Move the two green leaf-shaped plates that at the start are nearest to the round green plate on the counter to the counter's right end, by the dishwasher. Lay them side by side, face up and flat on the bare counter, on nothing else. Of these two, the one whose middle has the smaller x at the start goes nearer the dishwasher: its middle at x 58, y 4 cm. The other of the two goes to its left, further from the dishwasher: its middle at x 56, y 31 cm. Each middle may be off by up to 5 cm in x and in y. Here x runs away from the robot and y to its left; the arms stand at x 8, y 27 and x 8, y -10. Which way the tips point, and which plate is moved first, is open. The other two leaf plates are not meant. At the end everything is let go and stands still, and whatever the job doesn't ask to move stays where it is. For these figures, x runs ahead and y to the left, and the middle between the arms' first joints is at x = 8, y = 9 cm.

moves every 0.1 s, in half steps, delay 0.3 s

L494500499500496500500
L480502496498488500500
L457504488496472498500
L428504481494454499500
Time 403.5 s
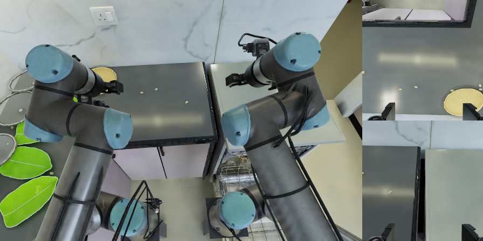C557 R555634371495586551600502507087 L435636367498587549400501495087

L399504469492436497500
L373504458492420497500
L352502442492406499500
L336500427492394499500
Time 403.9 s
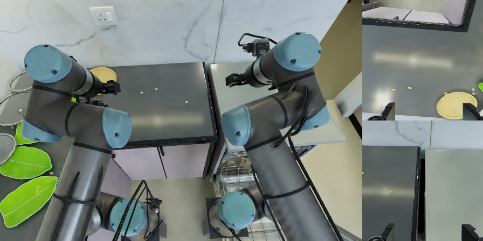C557 R555634371495586551600502507087 L430636366494588547401501485087

L329496412494386501500
L326492398496380504500
L329488385499380506500
L336484379501382510500
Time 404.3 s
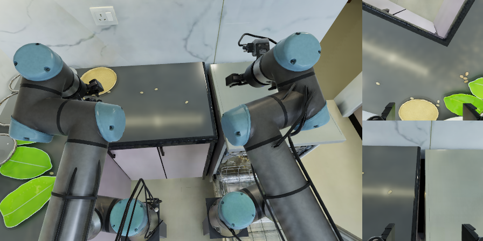C557 R555634371495586551600502507087 L414637360479590538413501450087

L348482374503386512500
L362480374505394514500
L380478381505404516500
L400478393505418514500
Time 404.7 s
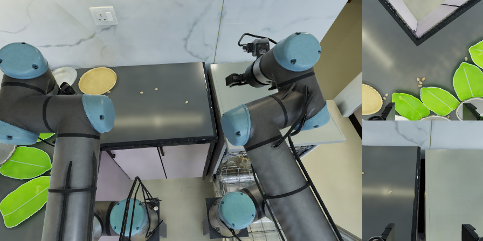C557 R555634371495586551600502507087 L393636347462590522448499415087

L421480409505432514500
L443484433503450510500
L464488455503468508500
L479492474502482504500
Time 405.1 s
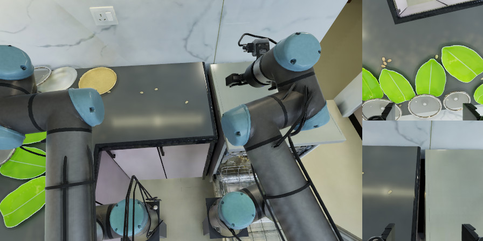C557 R555634371495586551600502507087 L378633333451587506486499401087

L489496487500490502500
L493498495
L496498498
hold
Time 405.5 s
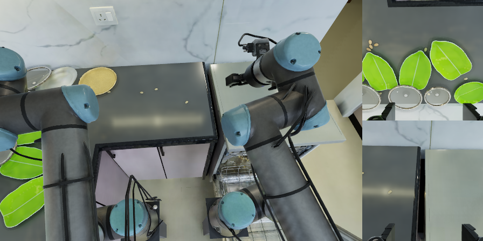C557 R555634371495586551600502507087 L373632326448585499502500400087

hold
hold
hold
hold
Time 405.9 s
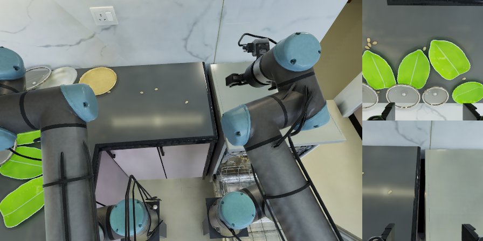C557 R555634371495586551600502507087 L372632326448585498504500400087

hold
L498504504498502500500
L490516521492504499500
L478538546480510498500
L461564574467514495500
L443596598453518490500
L424630616442522485500
L409666623434526480500
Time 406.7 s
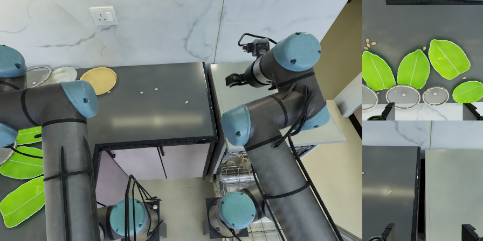C557 R555634371495586551600502507087 L371634328448585495503496400087

L397702620429528476500
L418666590444524479500
L415686578443524475500
L414704564443524473500
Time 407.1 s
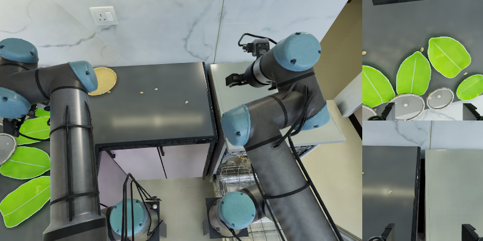C557 R555634371495586551600502507087 L363647341451585480493474404087

L409726553441524467500
L427684537455518474500
L432686522457518472500
L441676512461516473500
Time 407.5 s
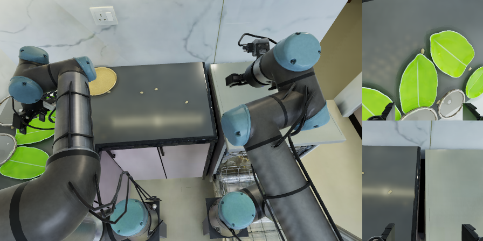C557 R555634371495586551600502507087 L352670352457583464480452414087

L448664503466514475500
L460634500472512479500
L472592497481508486500
L484556498489504491500
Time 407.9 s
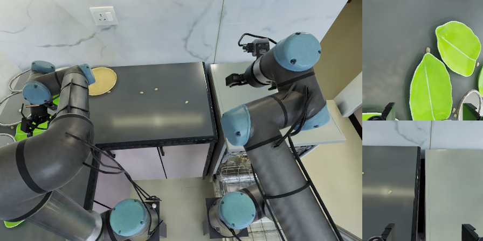C557 R555634371495586551600502507087 L344693355463579451468440427087

L492530499494502497500
L496514500
L498508500
hold
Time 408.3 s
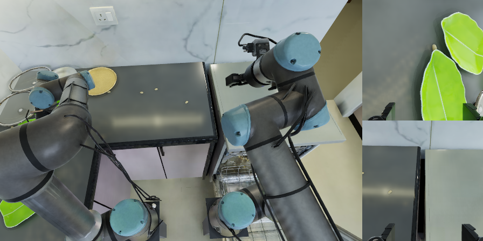C557 R555634371495586551600502507087 L340706355466577445461436434087

hold
hold
hold
hold
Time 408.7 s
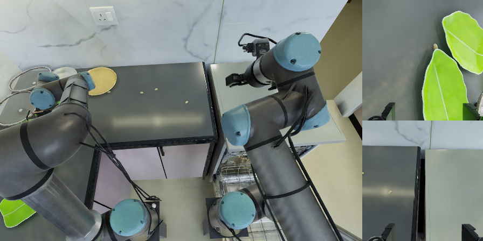C557 R555634371495586551600502507087 L339707355466576445461435435087

L495508494500500500460
L493518487500500500460
L491520485500500498460
L488526481
L486530479500500498460
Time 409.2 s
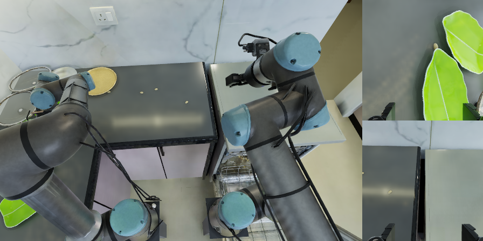C557 R555634371495586551600502507087 L339707355466576445461435435087

L488528481500498500465
L486530479500498500478
L486532477500498500479
L486528479500498500489
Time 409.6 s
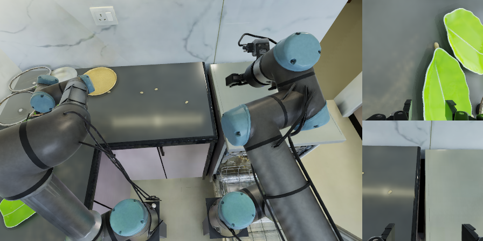C557 R555634371495586551600502507087 L338710353467576445460436435047

L486530477
L486532477
L488530479
L488528479
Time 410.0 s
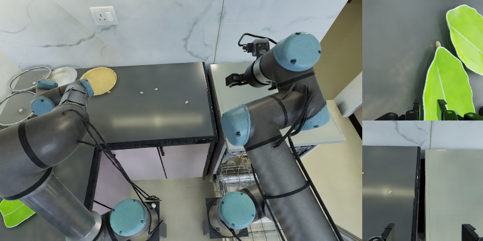C557 R555634371495586551600502507087 L336714351467576445461436434025

L488528479
L490526481
L490524483
L493518487
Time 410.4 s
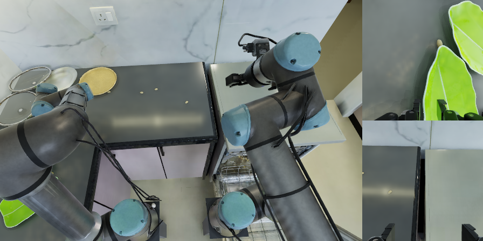C557 R555634371495586551600502507087 L334717348467577445461436434025

L493514489
L495510492500500500474
L497506494500500500474
L500504496500500500474
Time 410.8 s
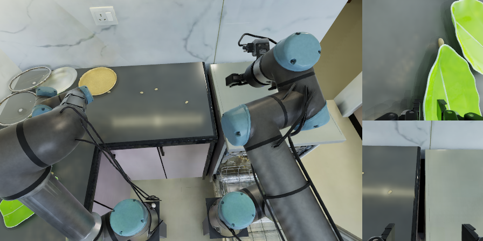C557 R555634371495586551600502507087 L333720346467577445461436434025

hold
L500500498500500500487
L500500500500500500490
L500500500500500500490
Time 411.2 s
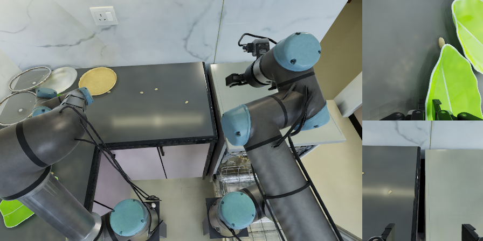C557 R555634371495586551600502507087 L333721346467577445461436434011

L500500500500500500490
hold
hold
hold
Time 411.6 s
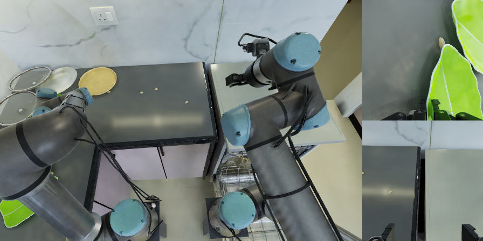C557 R555634371495586551600502507087 L333721346467576445461436434009

hold
L510496503
L523494506
L527492508
L535492513
L540492514
L535494513
L539494512
L542492514
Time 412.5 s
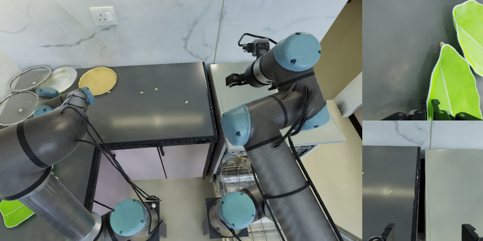C557 R555634371495586551600502507087 L335721346467576444461435434009

L537492513
L535486513
L533478511
L529478509
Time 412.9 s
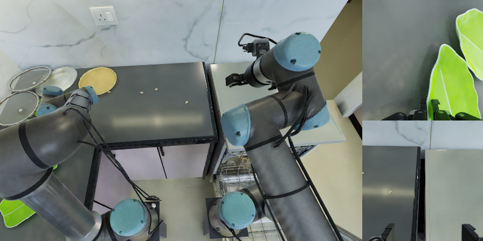C557 R555634371495586551600502507087 L340720347467576444461435434008

L523470508494500503492
L517464506490500505492
L513466505491500507492
L507458505487502509493
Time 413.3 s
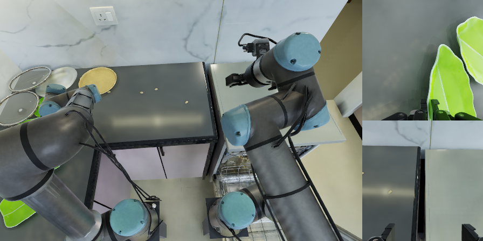C557 R555634371495586551600502507087 L344718349467576444461435434007

L504456504483502512493
L502460504485502509494
L502456504483500512495
L500456502483500512495
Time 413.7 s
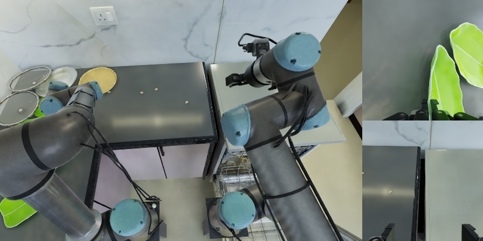C557 R555634371495586551600502507087 L345714349466573441463432437005

L500460502485500509495
L500458502487500509495
L500456504489500507495
L500462504490500505495
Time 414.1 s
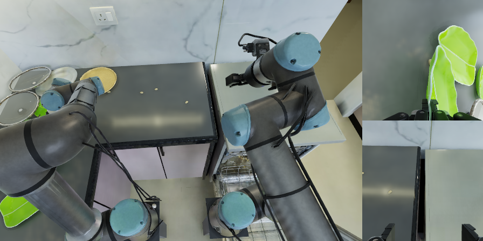C557 R555634371495586551600502507087 L346709349462567436466426442005

L500472504494500505495
L500482504
L500490502
L500494502
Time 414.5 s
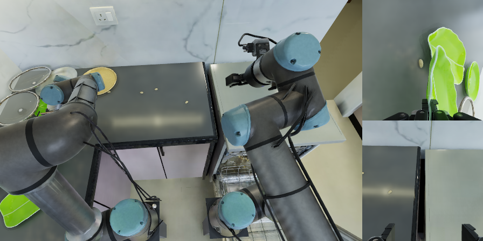C557 R555634371495586551600502507087 L346704349461563433468422446005

L500496502
L500496504
hold
hold
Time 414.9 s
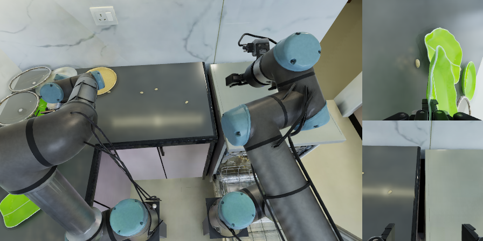C557 R555634371495586551600502507087 L346703349460562432469421447005

hold
hold
hold
hold
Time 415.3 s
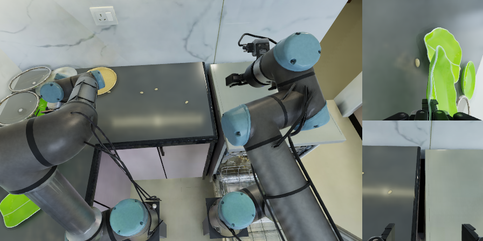C557 R555634371495586551600502507087 L346702349460562432469421447005

L511502511500502500495
L543506548500508498495
L592508600500514498495
L657514652502522498495
L727518696502530498495
L696516660500526498495
L747516670500530498495
L690512619500522498495
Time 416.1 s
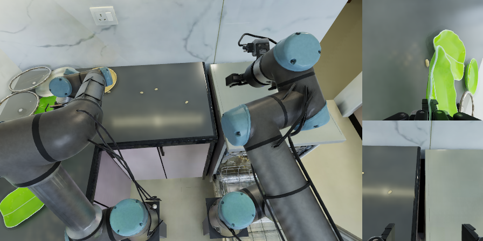C557 R555634371495586551600502507087 L355703360456562435466422448005

L747514628500526498495
L691510593500520500495
L752512597498526500495
L695510568498520500495
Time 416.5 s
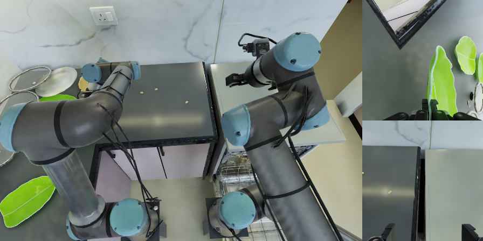C557 R555634371495586551600502507087 L381704380450563441459422452005

L749510565498524500495
L780510552498526502495
L732508536498522502495
L741508524498522502495
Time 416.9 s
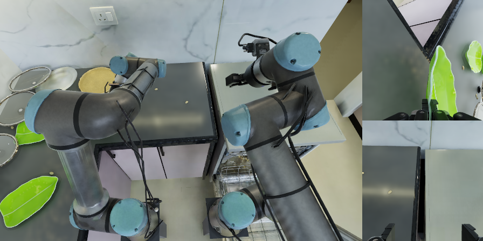C557 R555634371495586551600502507087 L408705392444563446455422456005

L718506508498520502495
L681506501498518502495
L628504496498512502495
L578504495498508502495
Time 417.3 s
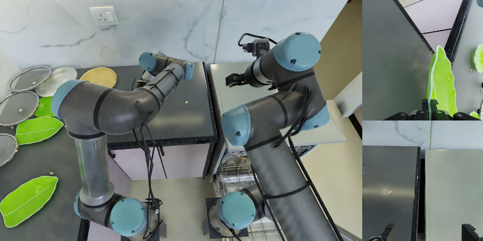C557 R555634371495586551600502507087 L437706397439562451451422461005

L542504496
L520504498
L508502499
L504502500
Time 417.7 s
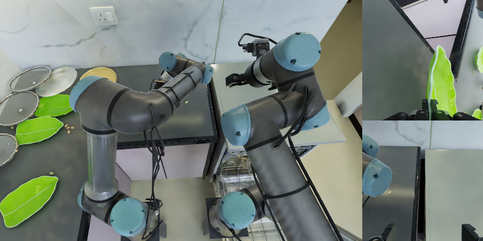C557 R555634371495586551600502507087 L455706397435562455450421465005

hold
hold
hold
hold
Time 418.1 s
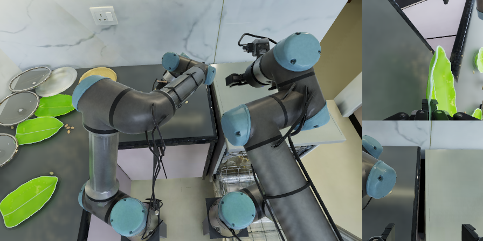C557 R555634371495586551600502507087 L457707397435561455450421465005

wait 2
L500510498504498496495
L500520498507496491495
L502530498509496487495
L500530498511496487495
L502532498511496485495
L500530498511496485495
L500528500511494485495
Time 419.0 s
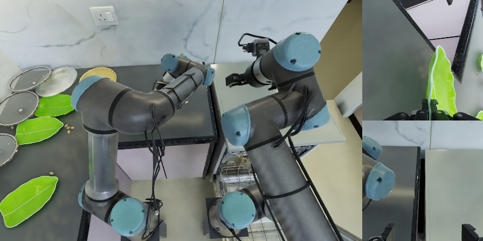C557 R555634371495586551600502507087 L457709397437564456448423463005

L500524500511494485495
L500522500511494485495
L500520500509496487495
L500518500509496489495
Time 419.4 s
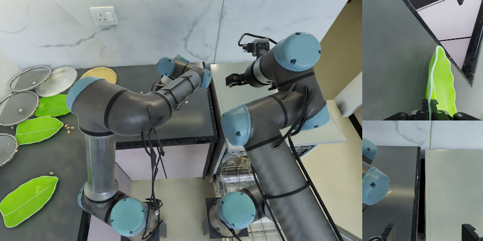C557 R555634371495586551600502507087 L457713397442569457444428459005

L500516500505498491495
L500514500503498494494
L500514500
L500512500
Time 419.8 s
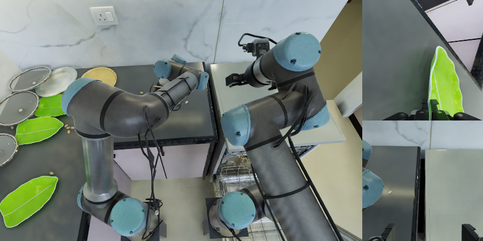C557 R555634371495586551600502507087 L457715397446574459441433455006

L500512498
L498512498
L498512498
L498512498502500500493
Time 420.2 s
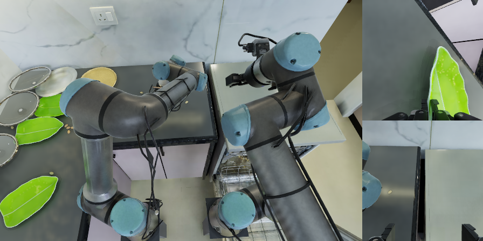C557 R555634371495586551600502507087 L457717397448575460440434454006

L498510500
L498510500
L500510500
L500510500
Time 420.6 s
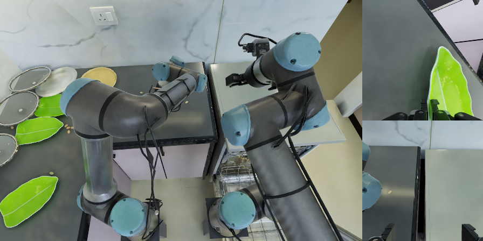C557 R555634371495586551600502507087 L457718397448576460440434454007

L500510500
L500510500500500498492
L500510500
L500510500
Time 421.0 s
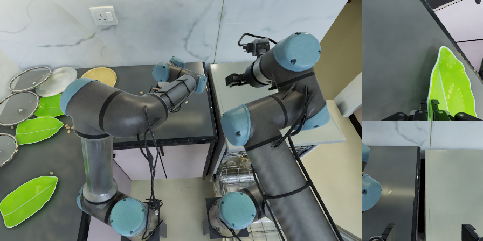C557 R555634371495586551600502507087 L457719397448576460440435453008

L500508498
L498506498
L498504498
L498504498
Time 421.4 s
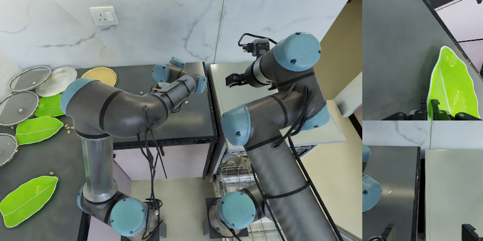C557 R555634371495586551600502507087 L457720397449576460440435453008

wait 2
L500502500500500500515
L500500500500500500515
L502498502500500500515
L504496504500500500515
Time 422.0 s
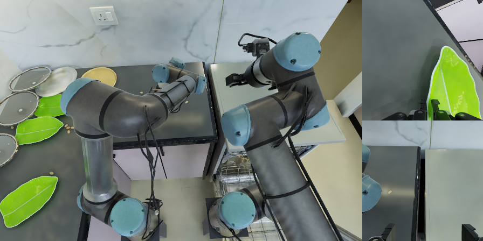C557 R555634371495586551600502507087 L457720397449576460440435453008

L509486507500500500508
L515478513
L519472514
L521466514
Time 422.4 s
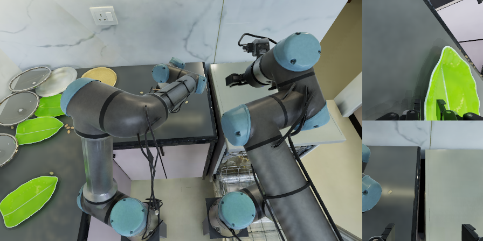C557 R555634371495586551600502507087 L457720397449576460440435453023

L519462514
L517460512
L515458511
L511456509
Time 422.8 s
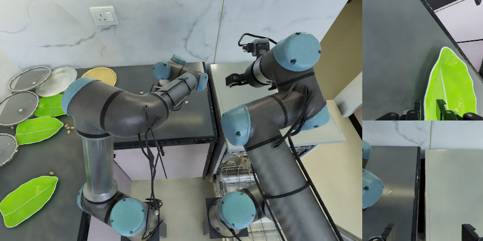C557 R555634371495586551600502507087 L459717399449576460440435453023

L509454505
L506452503
L504450502
L502452502
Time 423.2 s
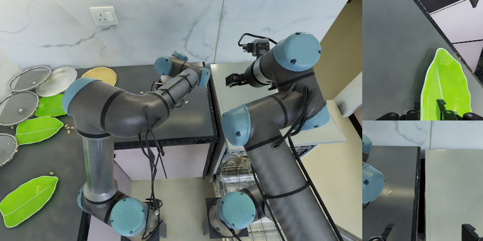C557 R555634371495586551600502507087 L461712400449576460440435454023

L502462502
L502474500
L502484500
L502492500
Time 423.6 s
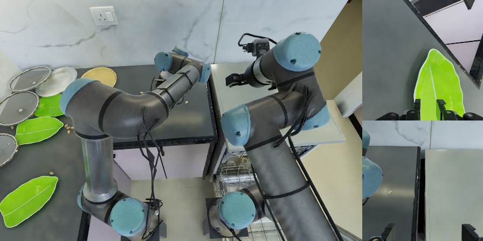C557 R555634371495586551600502507087 L461707400449576460440435454023

L502494500
L502496500
hold
hold
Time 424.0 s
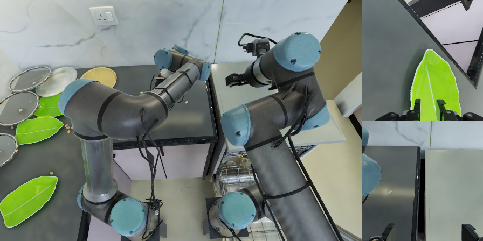C557 R555634371495586551600502507087 L461705400449576460440435454023

hold
hold
hold
hold
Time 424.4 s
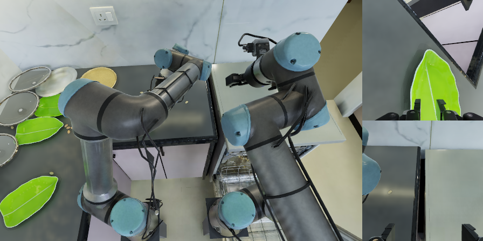C557 R555634371495586551600502507087 L462704400449576460440435453023

L490502501500496500500
L464502505500490500500
L427502509500480500500
L374502510500468500500
L324504506500454500500
L275504499500442500500
L229506481500430500500
L279506481500444500500
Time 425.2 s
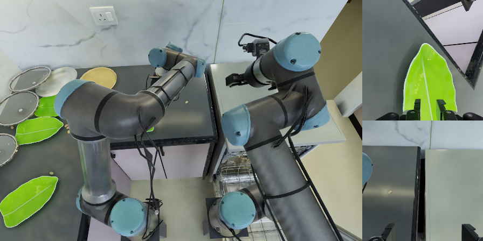C557 R555634371495586551600502507087 L454704401452576457443436449023

L253506459500438500500
L229506433500430500500
L281506440500444500500
L249506411500434500500
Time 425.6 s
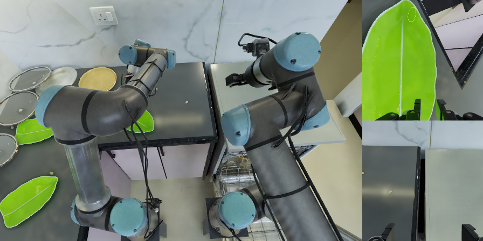C557 R555634371495586551600502507087 L427704400464577447457436436023

L317506429498450500500
L279506396498440500500
L252506359498430500500
L296506377500442500500
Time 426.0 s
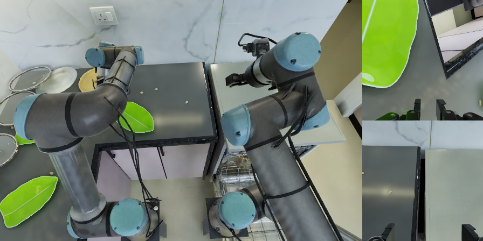C557 R555634371495586551600502507087 L398705393479577440475436427023

L274508340500432500500
L338506377500450500500
L320506342500442500500
L311508309500434500500
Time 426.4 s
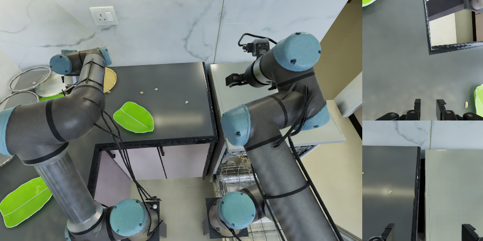C557 R555634371495586551600502507087 L371705380495577436494436424023

L348506339500446500500
L344508314500442498500
L353508301498442498500
L360508290498440498500
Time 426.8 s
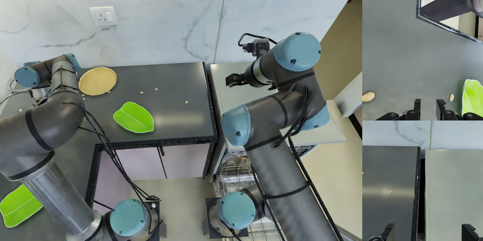C557 R555634371495586551600502507087 L350706362510577437513436424023

L394506333498454500500
L411506344500458500500
L431506366500464500500
L450506392500472500500
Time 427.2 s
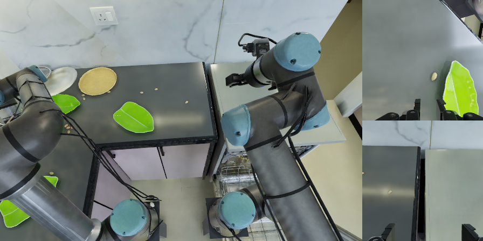C557 R555634371495586551600502507087 L332706339525577441530436430023

L467504425500480500500
L480504454500488498500
L490504475500494498500
L495502486
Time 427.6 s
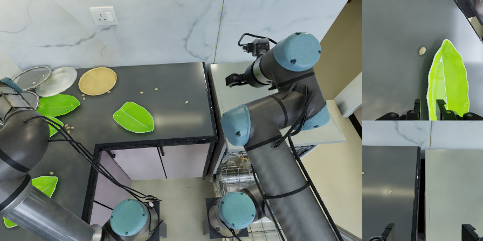C557 R555634371495586551600502507087 L323707323534577446541436435023

L497502492
L497502494
L500502496
hold
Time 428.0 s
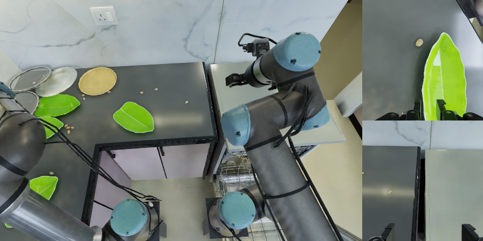C557 R555634371495586551600502507087 L321707319536577447543436437023

hold
hold
hold
L506510495
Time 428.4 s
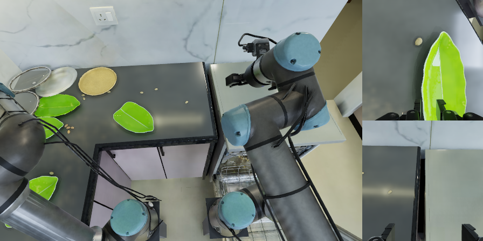C557 R555634371495586551600502507087 L321707318537576447543435437023

L509520489
L513528485
L511524487
L512526483
L514528481
L516530478
L512524483
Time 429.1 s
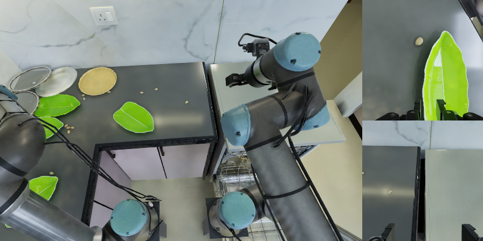C557 R555634371495586551600502507087 L322710317537576447542435437023

L512526481
L512528481
L514530479
L512524481
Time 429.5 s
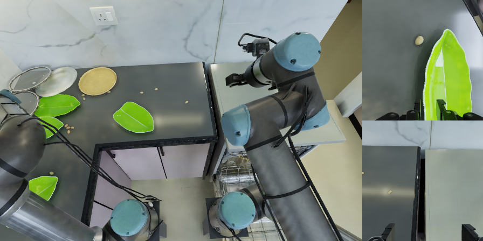C557 R555634371495586551600502507087 L324714315537576447542435437023

L512522481
L510522483
L510520483
L509520485
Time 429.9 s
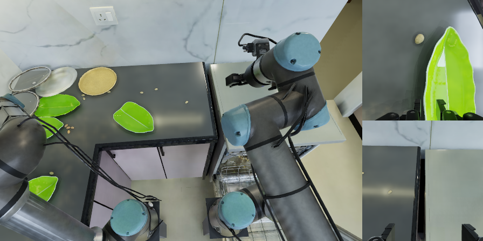C557 R555634371495586551600502507087 L326717312537576447542435437023

L507516487
L505512489
L503506494500500502476
L502502496500500502476
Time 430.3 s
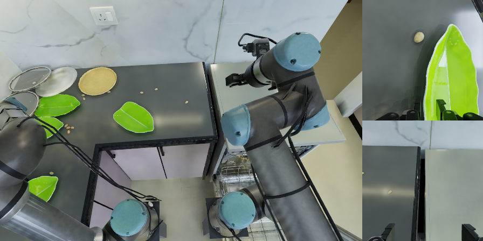C557 R555634371495586551600502507087 L327720310537576447542435437023

L500500498500500502476
hold
L498498500500500502488
L498498500500500502489
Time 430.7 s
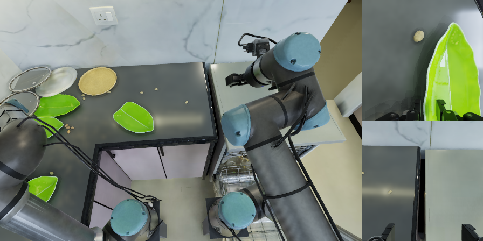C557 R555634371495586551600502507087 L328721309537576447543435437017

L498498500500500500489
hold
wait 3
L500490500
L502478500
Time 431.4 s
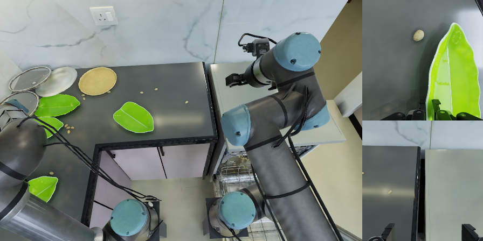C557 R555634371495586551600502507087 L327721309536577447543436437011

L502474500
L502466500496500498490
L502458500494500497490
L500462500491500495490
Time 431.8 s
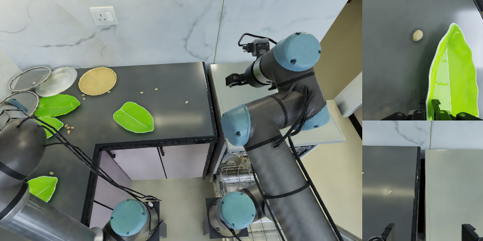C557 R555634371495586551600502507087 L327720309537576447543435437010

L500458500487500493491
L500458500483500490492
L502462500485500489493
L502460500483500488495
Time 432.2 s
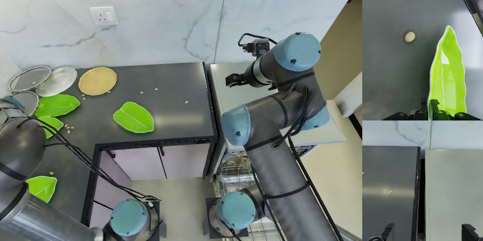C557 R555634371495586551600502507087 L327716309538575445542433438007

L502458500481500488495
L502462502483500490495
L502460502485500491495
L502458502487500493495
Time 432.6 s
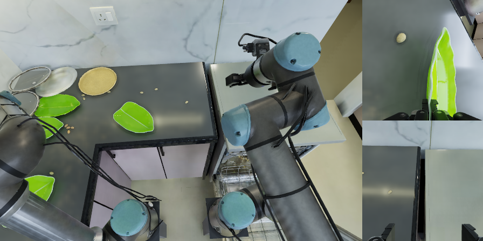C557 R555634371495586551600502507087 L327711309541569441539428443005

L502462502489500495495
L500472502494502497495
L500484502
L500492502
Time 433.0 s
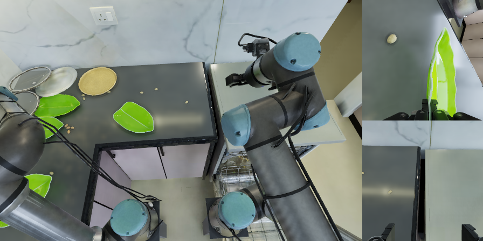C557 R555634371495586551600502507087 L328706309544564436536423448005

hold
hold
hold
hold
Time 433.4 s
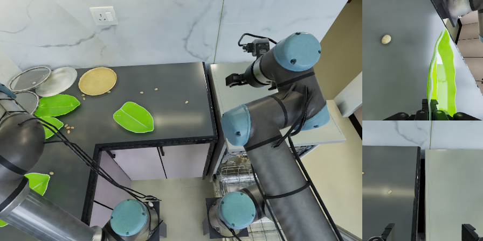C557 R555634371495586551600502507087 L327703309544562435535421449005

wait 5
L503500510
L510500539500504500495
L524502586500508500495
L544502647500516500495
L572502706502524500495
L607502759502530502495
L594502714502526502495
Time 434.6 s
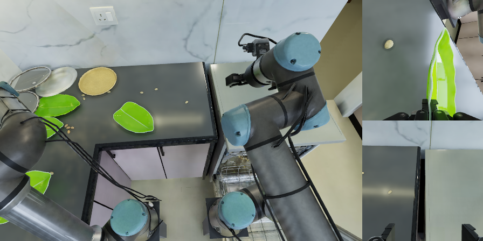C557 R555634371495586551600502507087 L329703313543561434534421449005

L629502743502530502495
L603502677502522500495
L649502717502528500495
L618502664500520500495
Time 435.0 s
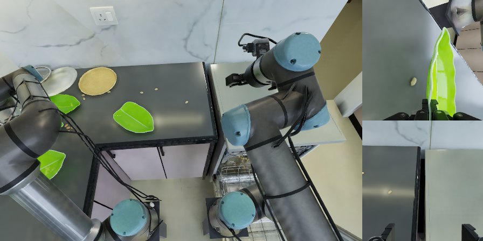C557 R555634371495586551600502507087 L338704340535562430528422445005

L676502706500528500495
L641502658500522500495
L707502696502530500495
L667502649502524500495
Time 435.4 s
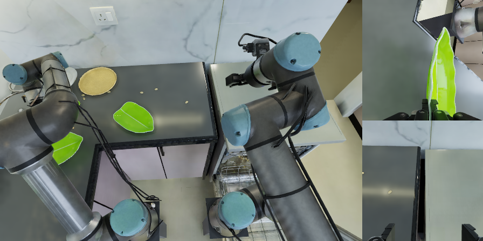C557 R555634371495586551600502507087 L353704363528562427522422442005

L736502679502530500495
L687500633500524500495
L760502654500530500495
L703500614500524500495
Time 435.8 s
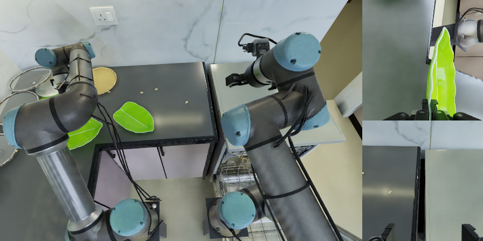C557 R555634371495586551600502507087 L374704385519563424515422439005

L775502625500532500495
L715502590500524500495
L784502592500530500495
L721502564500524500495
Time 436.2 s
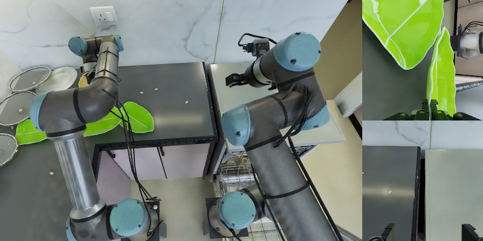C557 R555634371495586551600502507087 L400705402510563423508422438004

L783502558500530500495
L718500538500522500495
L772502529498528500495
L708500517498520500495
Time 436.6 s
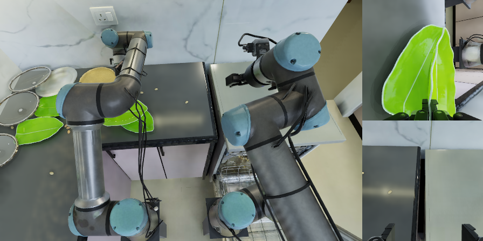C557 R555634371495586551600502507087 L430705413501563422501422437004

L753502502498526500495
L778502486498528500495
L727500483500522500495
L736500470500524500495
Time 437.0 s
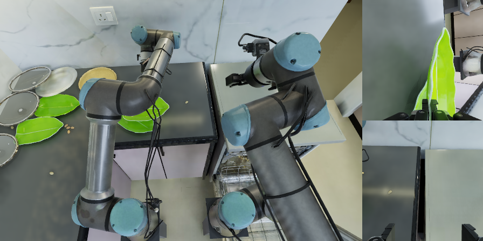C557 R555634371495586551600502507087 L459705417493562422494422438004

L719500459500522500495
L701500457498520500495
L659500461498516500495
L608500472498510500495
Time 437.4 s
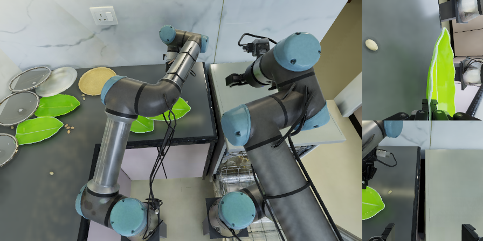C557 R555634371495586551600502507087 L488706416485562423488421439004

L565500482
L533500491
L516500495
L508498497
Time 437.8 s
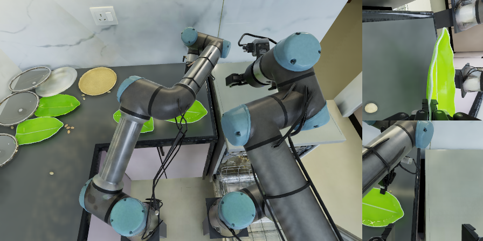C557 R555634371495586551600502507087 L508706411479561424483421441004

hold
hold
hold
hold
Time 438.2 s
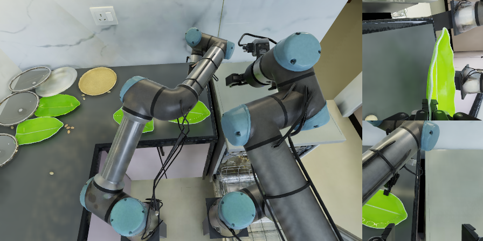C557 R555634371495586551600502507087 L512706410478561424483421441004

hold
L498512502506500499495
L500522502508502499495
L500528502512502497495
L500532502516504497495
L502534502518504494495
L500534502520504494495
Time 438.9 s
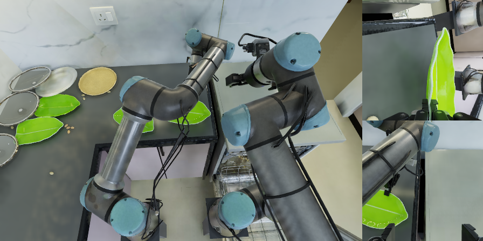C557 R555634371495586551600502507087 L512707410479562425483422440004

L500530502520504494495
L500528500518502494495
L500526500516502497495
L500524500514502497495
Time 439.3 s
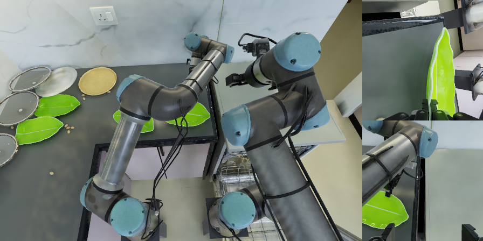C557 R555634371495586551600502507087 L512711411479567429481426435004

L500522500512502497495
L500520500510502497495
L500518500510502497494
L500516500508502497494
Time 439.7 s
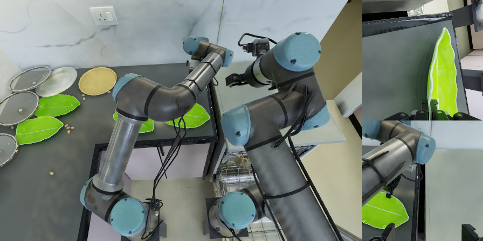C557 R555634371495586551600502507087 L512714411480572434479431431005

L500514500506502497493
L500514500
L500512500
L500512500
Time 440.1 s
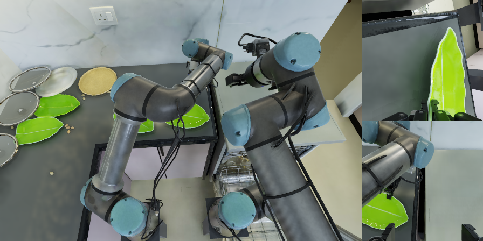C557 R555634371495586551600502507087 L512716411480575437477434428007

L500510500
L500510500
L500510500
L500510500
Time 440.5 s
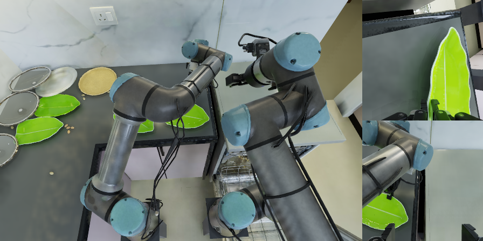C557 R555634371495586551600502507087 L512718411481576438477435428008

L500512500
L500512500
L500514500
L500514500
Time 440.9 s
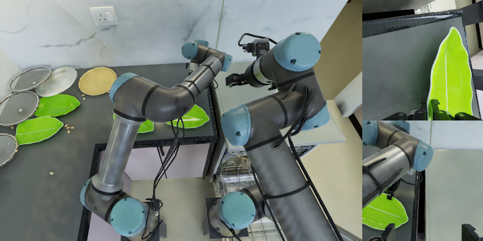C557 R555634371495586551600502507087 L512718411481576438477435428008

L500514500
L500512500
L498510500
L498508500
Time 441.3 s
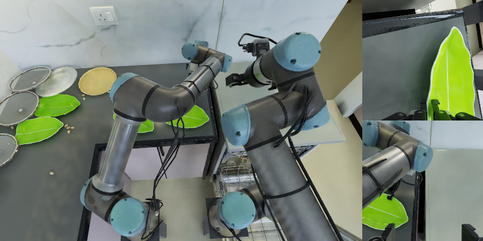C557 R555634371495586551600502507087 L512719411481576438477435427009

L498508500
L498506500
L498506500
L500506500
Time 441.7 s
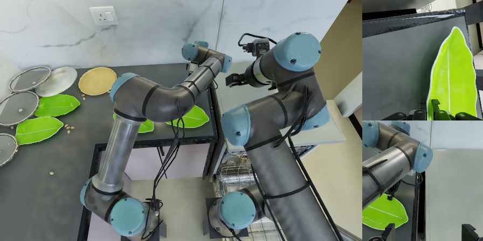C557 R555634371495586551600502507087 L512720411481576438477435427009

L500506500
L500504500
L500504500
L500504500
L498504500
L498504500
L498504500
L500504500
L500504500502502502515
L500502502502500500514
L500500504502500500514
L501494506500500500514
L503484512500500500507
L506476518
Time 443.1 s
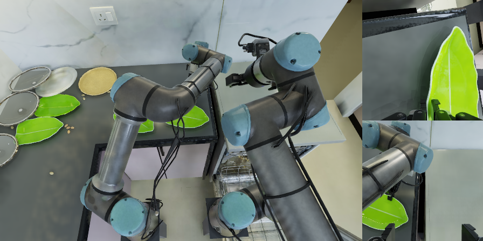C557 R555634371495586551600502507087 L512720411480576438477435427013

L506472522
L506466524
L504462524
L504462522
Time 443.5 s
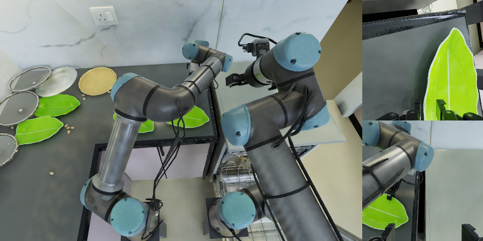C557 R555634371495586551600502507087 L513719412481576439477436427023

L502458518500500500540
L501456514500500500540
L501456510500500500540
L499456506500500500540
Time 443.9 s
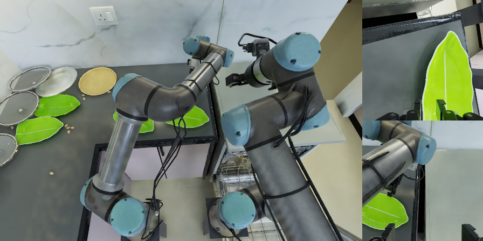C557 R555634371495586551600502507087 L514715415480576438477435427023

L498454504500500500533
L498456502500500500519
L498466502500500500507
L498476500500500500506
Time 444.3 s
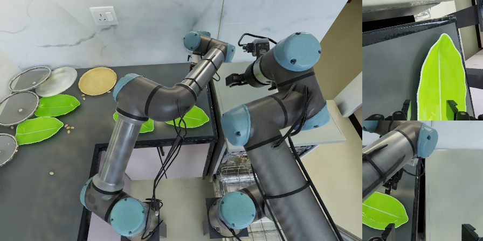C557 R555634371495586551600502507087 L514709416481576438477435427056

L498484500
L498490500
L498492500
L498494502
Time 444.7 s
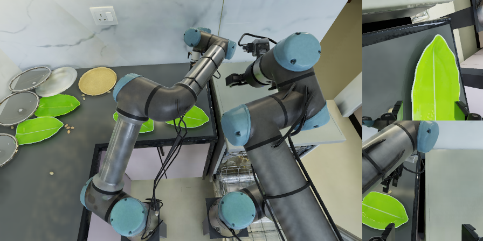C557 R555634371495586551600502507087 L514706416480576438477435427069

L498496502
L498498502
hold
hold
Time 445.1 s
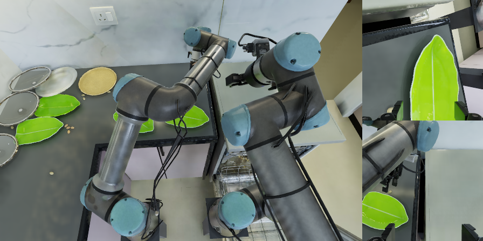C557 R555634371495586551600502507087 L514705416480576438477435427069

hold
hold
hold
hold
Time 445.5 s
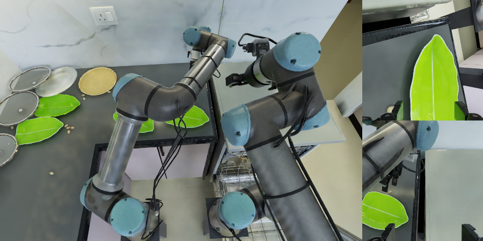C557 R555634371495586551600502507087 L514704416480576438477435427069

hold
hold
hold
hold
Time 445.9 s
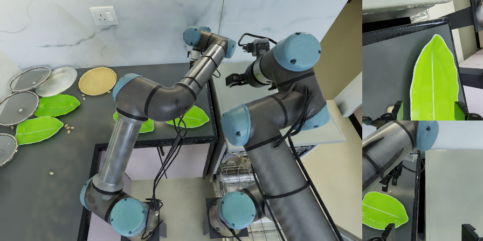C557 R555634371495586551600502507087 L514704416480576438477435427069

hold
hold
hold
hold
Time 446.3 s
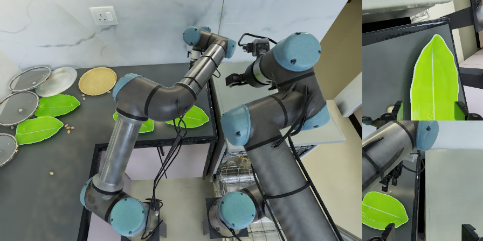C557 R555634371495586551600502507087 L514704416481576438477435427069

done
